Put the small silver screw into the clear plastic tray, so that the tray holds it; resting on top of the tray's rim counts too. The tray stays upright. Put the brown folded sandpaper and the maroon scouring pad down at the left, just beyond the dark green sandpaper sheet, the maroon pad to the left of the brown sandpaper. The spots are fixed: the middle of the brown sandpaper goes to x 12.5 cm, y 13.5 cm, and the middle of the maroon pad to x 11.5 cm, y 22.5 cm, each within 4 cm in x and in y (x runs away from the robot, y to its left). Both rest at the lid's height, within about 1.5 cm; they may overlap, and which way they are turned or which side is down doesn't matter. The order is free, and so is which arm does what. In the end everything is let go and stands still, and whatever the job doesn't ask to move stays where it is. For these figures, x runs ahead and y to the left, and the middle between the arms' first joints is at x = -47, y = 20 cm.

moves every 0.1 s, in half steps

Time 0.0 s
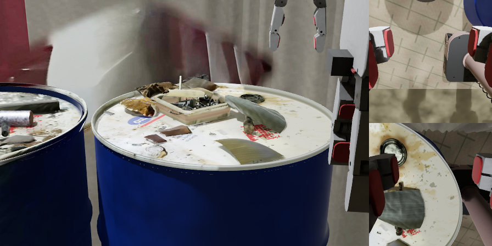C520 R579577609499600502599501487105e598521575 L553575398499600501515499599105e573522374

R491500505503496502500e500502500
R461498520511482506500e499506502 L499498504
R422492530517464511500e499508504 L499498504
R388486528523448516500e499512504
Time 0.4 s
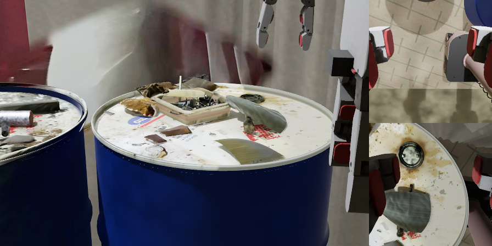C520 R567575613491599510599509508106e598521575 L553575398499600501515499599106e573522374

R359482513529436518500e499518504
R342482484532426518500e500520503 L499500504
R337486444530416516500e500522503
R345498402528412512500e500522503
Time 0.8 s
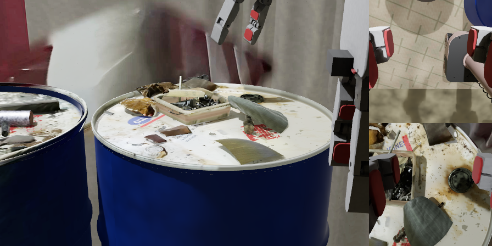C520 R531571605467592519574513565106e598525576 L553575398499600501515499599106e573522374

R366514363524410509500e502520501
R400536336520412503500e503520500
R437556322516418500500e504522498
R472570324511426496500e504520498
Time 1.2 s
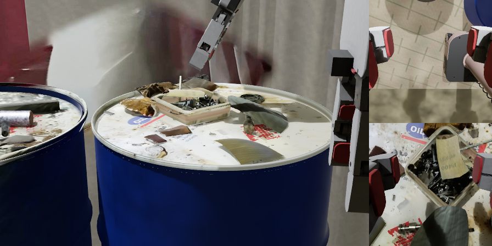C520 R511579569455589505518503598106e599529576 L553575398499600501515499599106e573522374

R501574342508436493500e504518495
R518568371505450494500e504516495
R523556403502464494500e502512497
R518536445501480496500e501506498
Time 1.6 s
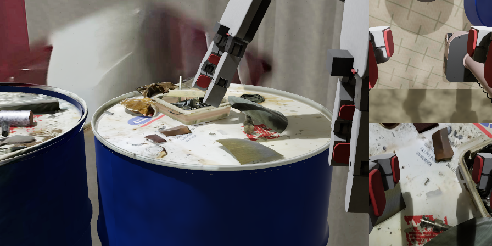C520 R514591544459591493483500599106e599532575 L552575398499600501515499599106e573522374

R508516481500494497500e501502498
R502506497
hold
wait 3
R501510498499508502481
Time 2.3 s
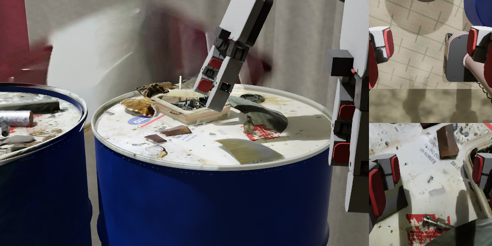C520 R515593543460591493483500599097e600533575 L552575398499600501515499599106e573522374

R500516500500514503481
R500532497501524506460
R500544497499536507461e510526497
R504550495501538506484e507518498
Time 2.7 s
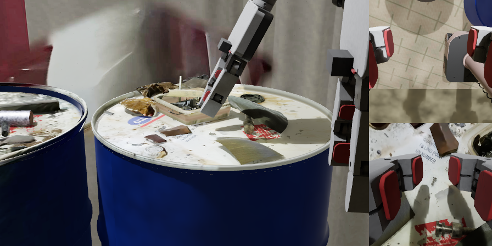C520 R514600542455589502506501600032e602537573 L552575398499600501515499599106e573522374

R500548503504538508490
R501536498502526507508
R502524497500516503500
R501512498500508500500
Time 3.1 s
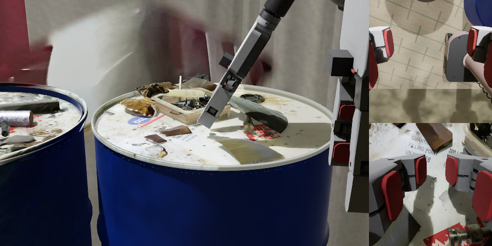C520 R514607543453587512524500597031e604539569 L552575398499600501515499599106e573522374

Re495496506
Re495498509
hold
R500500500500500500505
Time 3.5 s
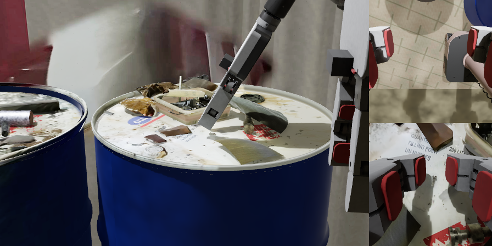C520 R515607543453588512524499597033e603539569 L552575398499600501515499599106e573522374

hold
hold
R500510500
R497518500
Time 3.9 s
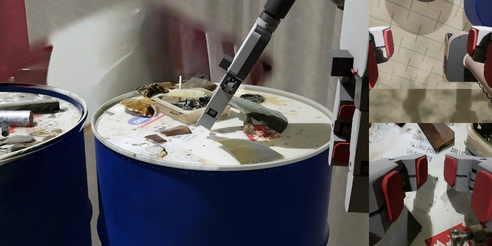C520 R514608542453587512524500597028e604539569 L552575398499600501515499599106e573522374

R497518500500500500496
R497516500
R499516502
R502514501
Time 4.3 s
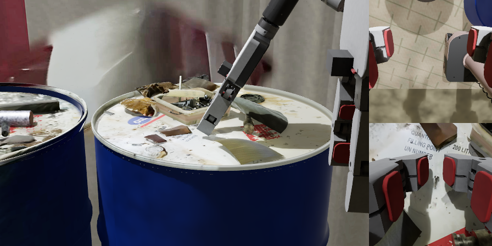C520 R514612542453587511524500597026e604540570 L552575398499600501515499599106e573522374

R500508500500500500496
hold
R502502501
R500504500
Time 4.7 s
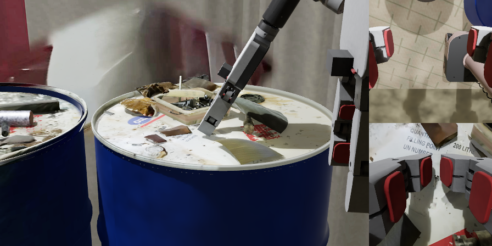C520 R514613542453587511524500597019e604541570 L552575398499600501515499599106e573522374

R500504500500500500493
R500502500500500500493
hold
R500502500
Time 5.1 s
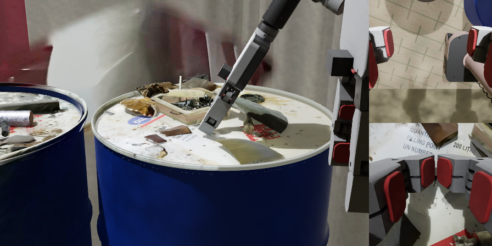C520 R514613542453587511524500597012e604541570 L552575398499600501515499599106e573522374

hold
R500504500
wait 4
R500500500
R502498501
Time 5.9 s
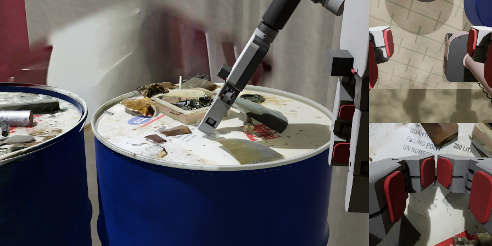C520 R513613542453587512524500597012e604541570 L552575398499600501515499599106e573522374

R502496501
R500494500
R498486499
R498480499
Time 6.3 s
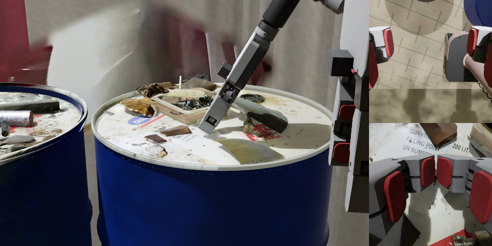C520 R514612542453587512524500597012e604540570 L552575398499600501515499599106e573522374

R499476504
R498472509
R494474513e488486516
R495480516e488488518
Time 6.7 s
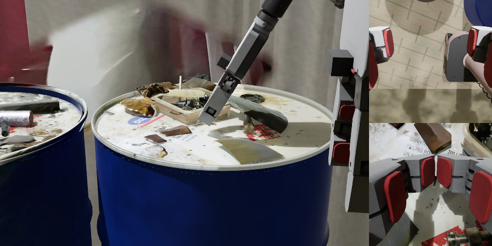C520 R513607544453588511524500597012e602538571 L552575398499600501515499599106e573522374

R496488512
R498496503
hold
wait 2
R498494506500498500500
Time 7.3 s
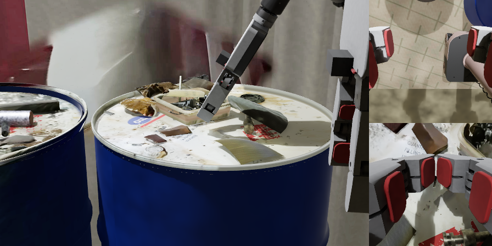C520 R513606545453587511523500597012e602537573 L552575398499600501515499599106e573522374

R494492511500496497500
R488486524500490497500
R483478538499484494500
R476480550498478493500
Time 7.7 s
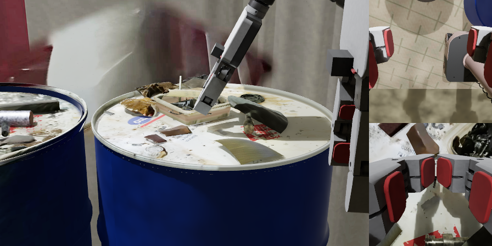C520 R510603551456589506513499599012e599534579 L552575398499600501515499599106e573522374

R470480558498476493500
R469490562499476492500
R470498563500476490500
R476508555501482493500
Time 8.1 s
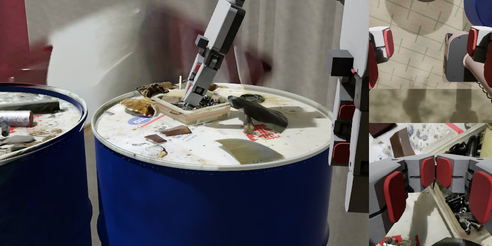C520 R504601563461592497493500600012e596527589 L552575398499600501515499599106e573522374

R481516546501488496500
R489520530500494497500
R495516516e498494522
R501510506e499496517
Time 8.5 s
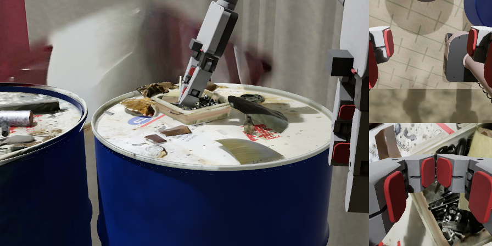C520 R502605568463593495489501599012e595524593 L552575398499600501515499599106e573522374

R501502506
hold
hold
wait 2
R500500500500500500508
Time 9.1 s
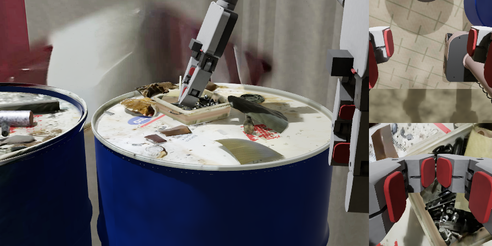C520 R502605569463593496489500599015e595524594 L552575398499600501515499599106e573522374

R500500500500500500508
R500498500500500500506
R500498500500500500507
R500486500500500500508
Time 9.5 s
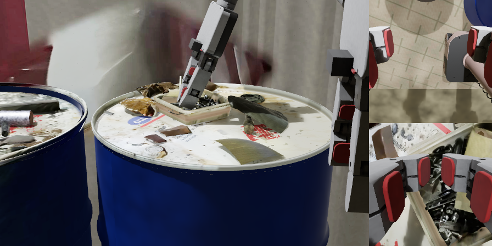C520 R502605569463593496489500599026e595523594 L552575398499600501515499599106e573522374

R500476500500500500508
R500472500502500501508e496474512
R500470500502500501509e496472512
R499482504
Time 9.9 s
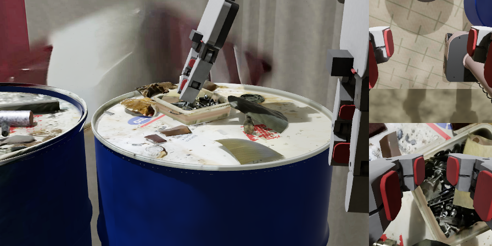C520 R502600569462593496489500599035e594519595 L552575398499600501515499599106e573522374

R497496500
R500500500
hold
hold
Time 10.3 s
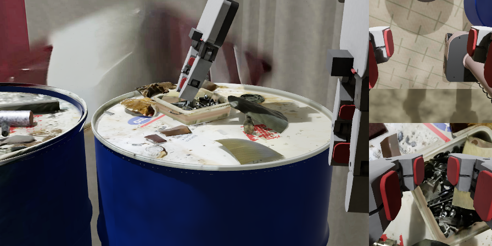C520 R501599569462592496489500599038e594519595 L552575398499600501515499599106e573522374

hold
hold
hold
R490498487498498503500
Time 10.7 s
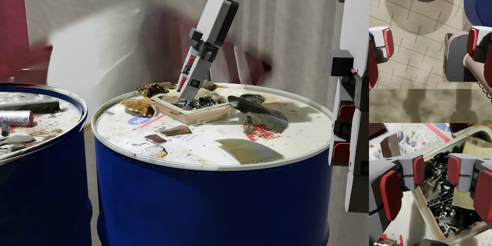C520 R501598568462592496489500599037e594519595 L552575398499600501515499599106e573522374

R480498477499498507500
R463496453499496514514
R448494428497492520515
R444500420497492523513
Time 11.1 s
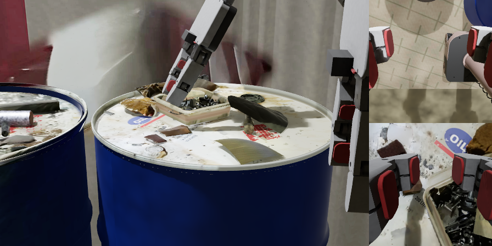C520 R492597557450587492485500599054e595523591 L552575398499600501515499599106e573522374

R441506417496494525512
R444516422496494525511
R449522423497492523512
R464520446497494513506
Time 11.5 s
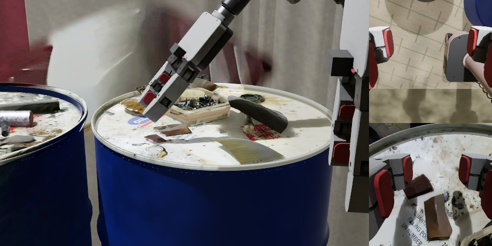C520 R479600540437576487480500598071e596529585 L552575398499600501515499599106e573522374

R479512468498498509500e509516469
R491504485e508516481
R501504493
hold
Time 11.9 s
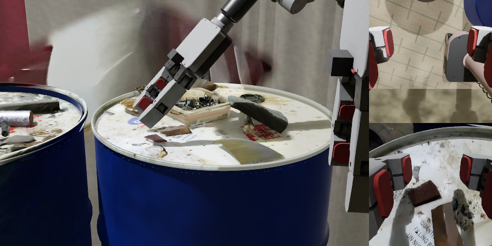C520 R477601537434574487480500598072e597531582 L552575398499600501515499599106e573522374

hold
hold
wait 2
R501516498499498504500
R501530496498498509500
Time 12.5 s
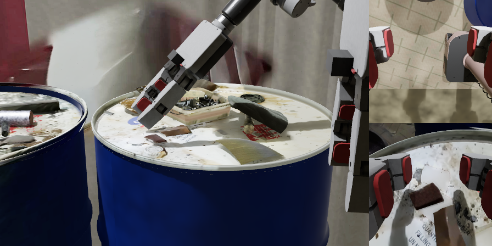C520 R477603537432572485479500598072e598534583 L552575398499600501515499599106e573522374

R502538497
R502540497500500503500
R501526498
R502516501
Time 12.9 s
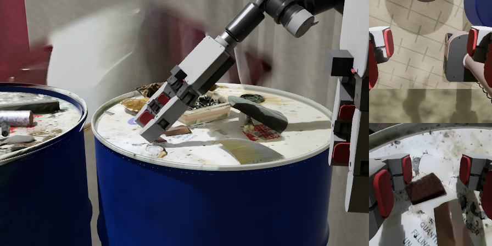C520 R477610537431571486479500598072e601539583 L552575398499600501515499599106e573522374

R500508500500500500496e507510491
R500508500e507510491
R500506497498500499477
R500504500500500500478
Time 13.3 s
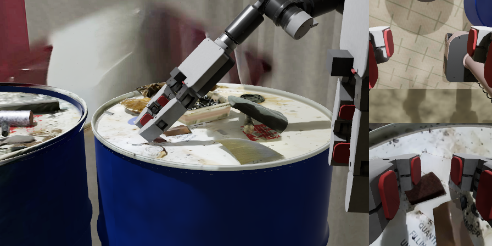C520 R477611537431571486479499598045e601540582 L552575398499600501515499599106e573522374

R500504500
R497502500
R504502498
R508502496498498499500
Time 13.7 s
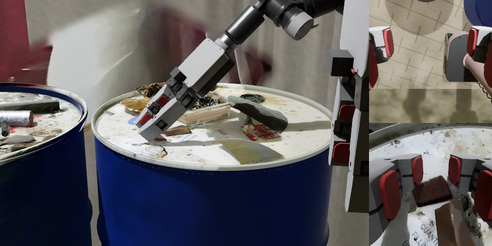C520 R477611536431570485479500598042e602541582 L552575398499600501515499599106e573522374

R519502492500498497500
R532502489501500496500
R536502480501498496500
R539500477501496496500
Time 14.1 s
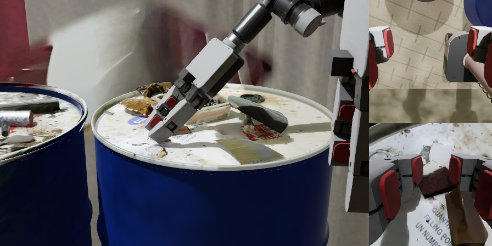C520 R484611533433573485477500597041e603543582 L552575398499600501515499599106e573522374

R538500472501496496500
R535500469501496496500e512514482
R535500466499496494506e510512477
R534500463499496494507
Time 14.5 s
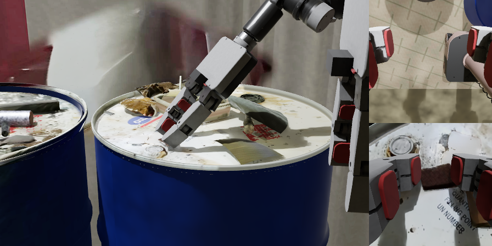C520 R492611527436575483474500597046e605546580 L552575398499600501515499599106e573522374

R531500464501494496500
R530500462501494496500
R530500462501494496507
R528500461501494496509
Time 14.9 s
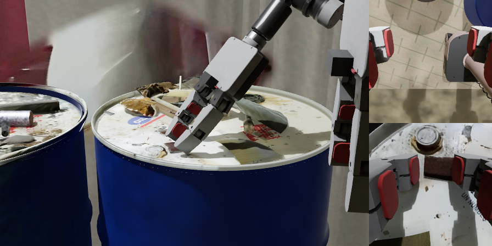C520 R498611519440577481470500595050e605546576 L552575398499600501515499599106e573522374

R526500462502494494500
R524500460502494494500
R524500460501494496500
R524500460501494496500
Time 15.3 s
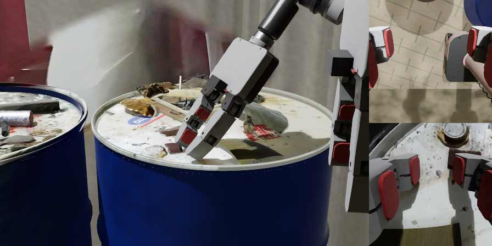C520 R504612510444580480466500594051e605543571 L552575398499600501515499599106e573522374

R520500462502494494500
R518500468502496494500
R512498479
R506498487502500497500
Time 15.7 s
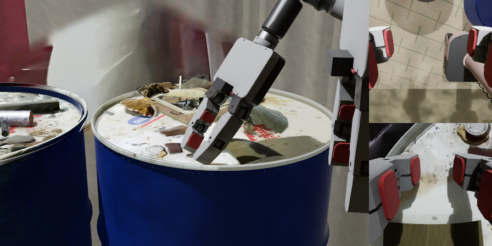C520 R507612505447582480464500593051e605540567 L552575398499600501515499599106e573522374

R502500494
hold
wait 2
R500494500
R500486500
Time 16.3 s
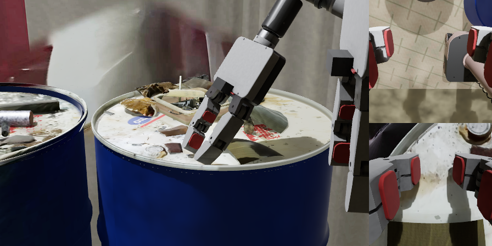C520 R507611504448583480464500593051e604537566 L552575398499600501515499599106e573522374

R495472503499500502511
R488462508499500502511
R456470536498500506522
R425478563497500510523
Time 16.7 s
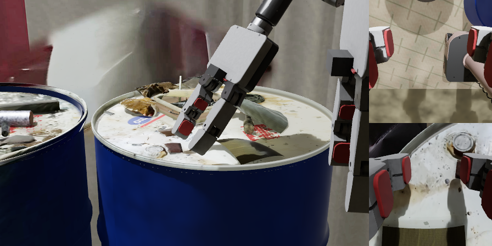C520 R501605509445581478463500593078e602536569 L552575398499600501515499599106e573522374

R438490558497500508513
R459496539498502506508e487492536
R479500519
R495500509
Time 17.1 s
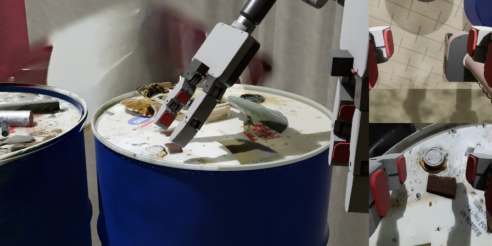C520 R493604516442579478464500593088e600534575 L552575398499600501515499599106e573522374

hold
hold
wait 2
R501510498500500497505
R504522498501502496505
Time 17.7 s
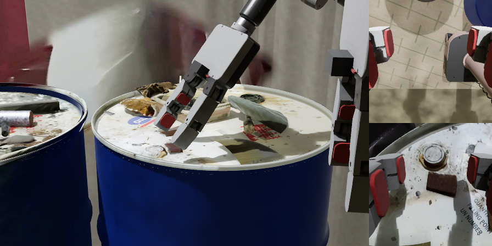C520 R494606516443580479465500594092e600534575 L552575398499600501515499599106e573522374

R503526500
R501528498
R502520501
R502512501
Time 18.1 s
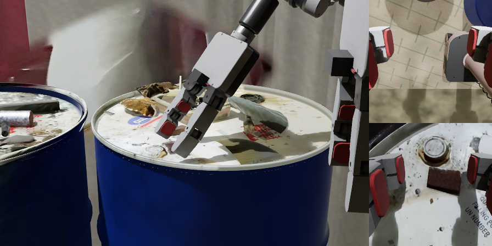C520 R494610516444580479465500594092e600535574 L552575398499600501515499599106e573522374

R500510500500502500491
R500508500500502500491
R501504498500500500467
R500502500500500500469
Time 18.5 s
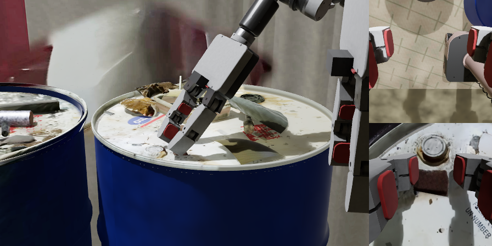C520 R493611516443580480466500594051e601535573 L552575398499600501515499599106e573522374

R498504499
R498504499
R505502497
R509502492
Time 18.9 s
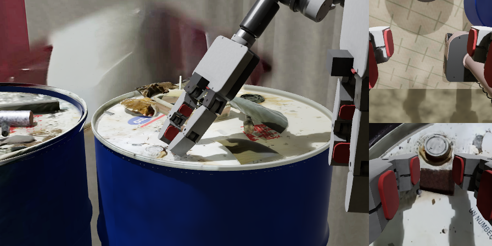C520 R494611515443580479466500594050e601536573 L552575398499600501515499599106e573522374

R519502482501500498500
R528502474501498496500
R533500465
R533500462501498498500
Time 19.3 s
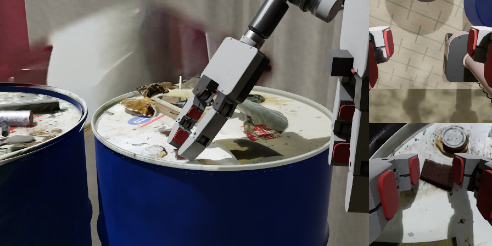C520 R500612509445581479465500594051e602537570 L552575398499600501515499599106e573522374

R531500464
R530498465500498497500
R522500476
R511500486
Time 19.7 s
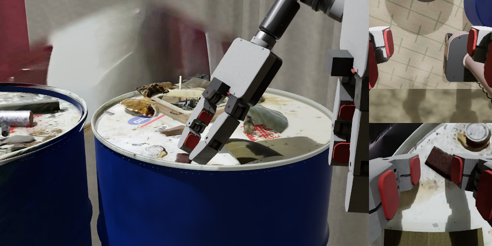C520 R505612504446582479464500593048e603537567 L552575398499600501515499599106e573522374

R505502494
hold
hold
hold
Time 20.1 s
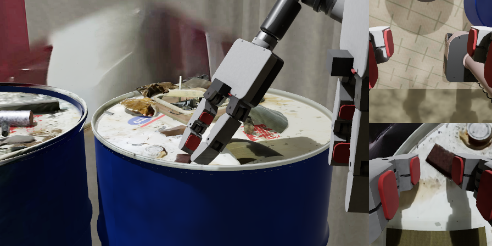C520 R506612503446582479464500593049e603537567 L552575398499600501515499599106e573522374

hold
hold
hold
hold
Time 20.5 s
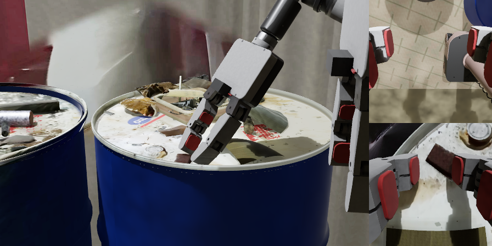C520 R506612503446582479464500593051e603537567 L552575398499600501515499599106e573522374

hold
hold
hold
hold
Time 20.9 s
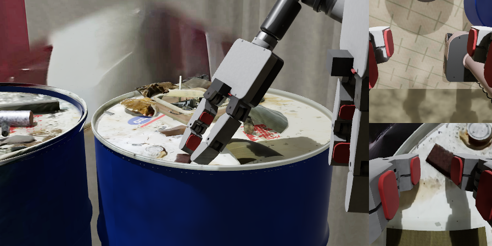C520 R506612503446582479464500593048e603537567 L552575398499600501515499599106e573522374

hold
hold
hold
hold
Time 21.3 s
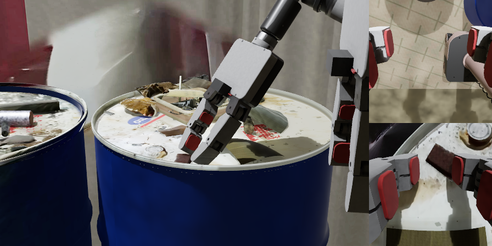C520 R506612503446582479464500593050e603537567 L552575398499600501515499599106e573522374

hold
hold
hold
hold
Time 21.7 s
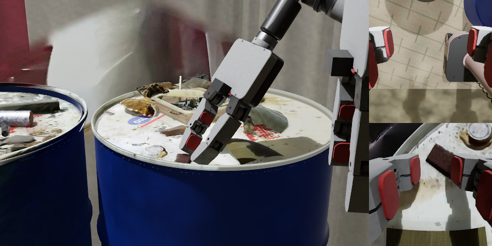C520 R506612503446582479464500593049e603537567 L552575398499600501515499599106e573522374

hold
hold
hold
hold
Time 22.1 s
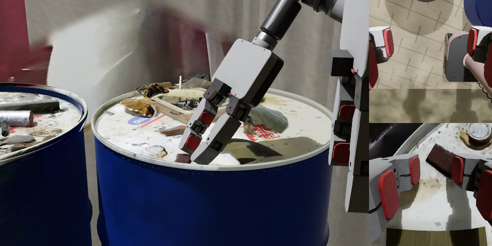C520 R506612503446582479464500593049e603537567 L552575398499600501515499599106e573522374

hold
hold
hold
hold
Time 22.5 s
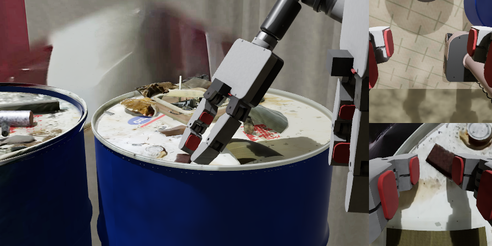C520 R506612503446582479464500593051e603537567 L552575398499600501515499599106e573522374

hold
hold
hold
hold
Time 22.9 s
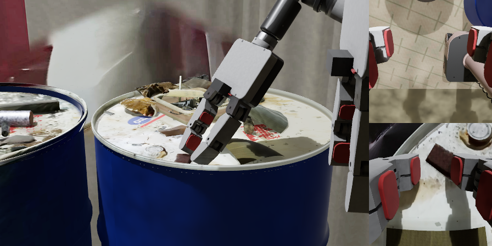C520 R506612503446582479464500593048e603537567 L552575398499600501515499599106e573522374

hold
R500492500
R500486500
R499474502
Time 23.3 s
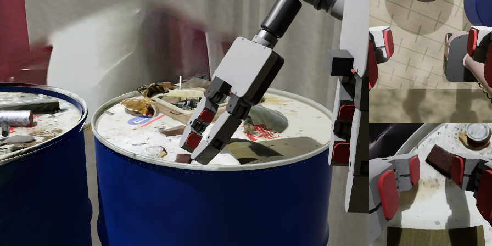C520 R506610503446582479464500593050e603537568 L552575398499600501515499599106e573522374

R498462506
R484464546502500497511
R470472586503502492512
R461482610503504490507
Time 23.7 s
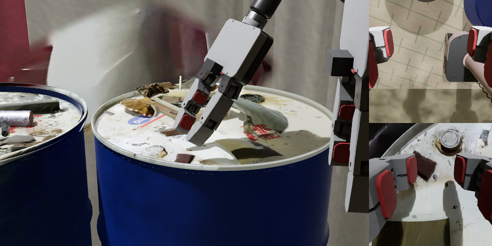C520 R502603516450584481464500593061e599531572 L552575398499600501515499599106e573522374

R459490618503504490509
R459492616505504491505
R463494611505504491508e478418531
R473494578502504494500e483426518
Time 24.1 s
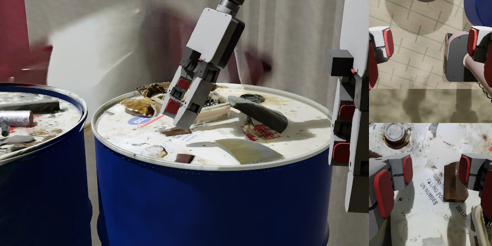C520 R495603539456588484466500594070e595519580 L552575398499600501515499599106e573522374

R478494557502504497500
R491498524
R499496504
hold
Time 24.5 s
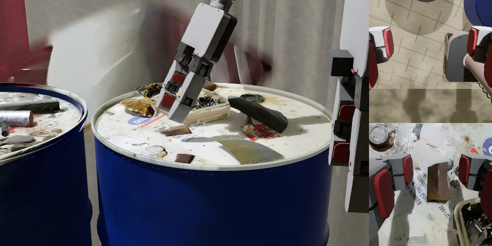C520 R492602543457589485467500594069e594513579 L552575398499600501515499599106e573522374

hold
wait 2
R500516500500500500493
R502532501500500500493
R503536502
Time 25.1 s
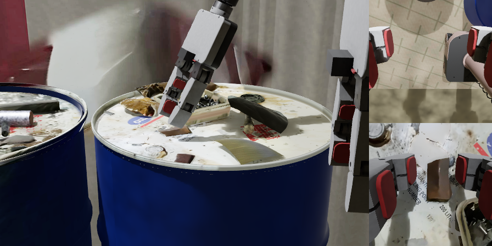C520 R493606543457589485467500594060e594515580 L552575398499600501515499599106e573522374

R502536501
R502526501
R502514501
R500508500500500500493
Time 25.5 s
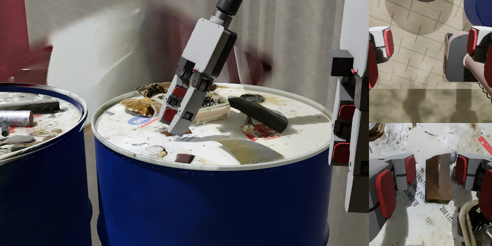C520 R493611544457589485468500595057e594517579 L552575398499600501515499599106e573522374

R500506500500500500492
R500506500500500500484
R499504502500500500485
R501504496e498492496
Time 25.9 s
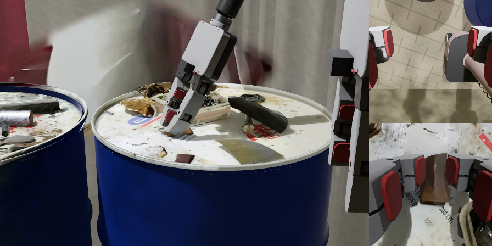C520 R493613544457589485467500595035e595518579 L552575398499600501515499599106e573522374

R504502488
R510502477
R515502468
R518500461
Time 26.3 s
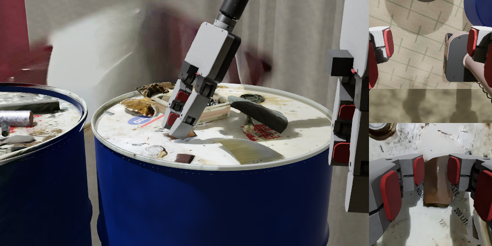C520 R495612538457589485468500595037e595520579 L552575398499600501515499599106e573522374

R522500456
R523500455500500503500e508534496
R522500453e510534490
R522502456
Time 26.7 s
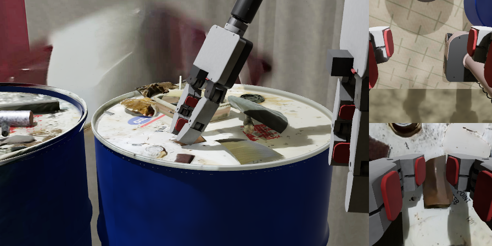C520 R500612529455588485468500595034e596525577 L552575398499600501515499599106e573522374

R520502459
R513500474
R508498483e505514494
R503500492e505514497
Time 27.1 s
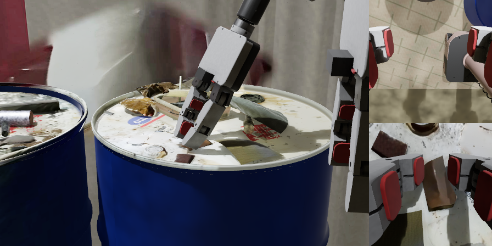C520 R502612523455588485468500595038e597526574 L552575398499600501515499599106e573522374

R502502497e502508504
R500500500e499506507
hold
Re499508507
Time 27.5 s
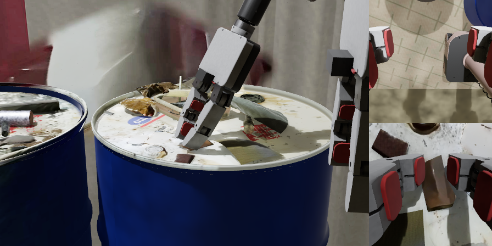C520 R502612524456588485468500595036e597527574 L552575398499600501515499599106e573522374

Re499508507
Re499508507
Re499508507
R500494500499500502506e501506506
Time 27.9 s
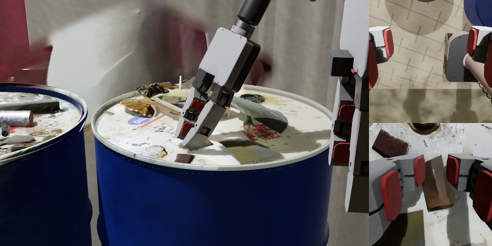C520 R502612523455588485468500595038e597527574 L552575398499600501515499599106e573522374

R500486500499500502506e499504507
R502476501500500500505
R502468501
R517440508500500497524
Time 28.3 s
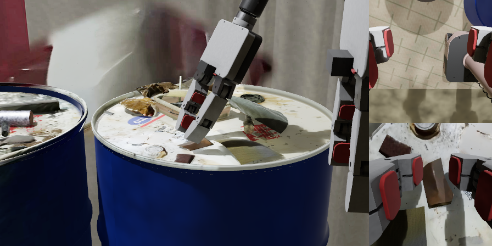C520 R504606524456589485468500595051e597525575 L552575398499600501515499599106e573522374

R532416515501500496526
R539412521502500494536
R547416525503500492529
R532438515501500496519
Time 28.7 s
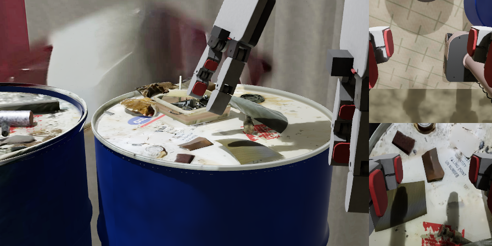C520 R513589528460591487468500595100e595520578 L552575398499600501515499599106e573522374

R518462509500500497510
R509484505
R500494500
hold
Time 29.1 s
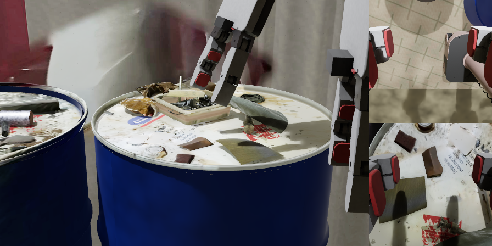C520 R515585530462591487468500595106e595518579 L552575398499600501515499599106e573522374

hold
hold
hold
hold
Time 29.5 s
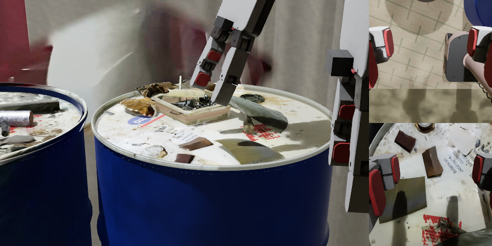C520 R515585530462591487468500595106e595518579 L552575398499600501515499599106e573522374

hold
hold
hold
hold
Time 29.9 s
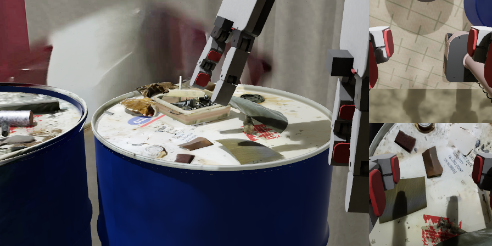C520 R515585530462591487468500595106e595518579 L552575398499600501515499599106e573522374

hold
hold
hold
hold
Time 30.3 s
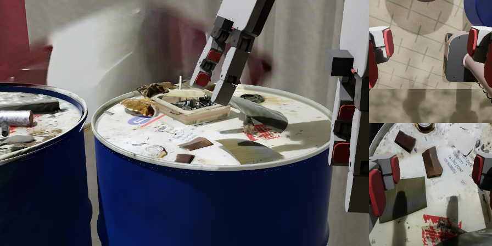C520 R515585530462591487468500595106e595518579 L552575398499600501515499599106e573522374

done
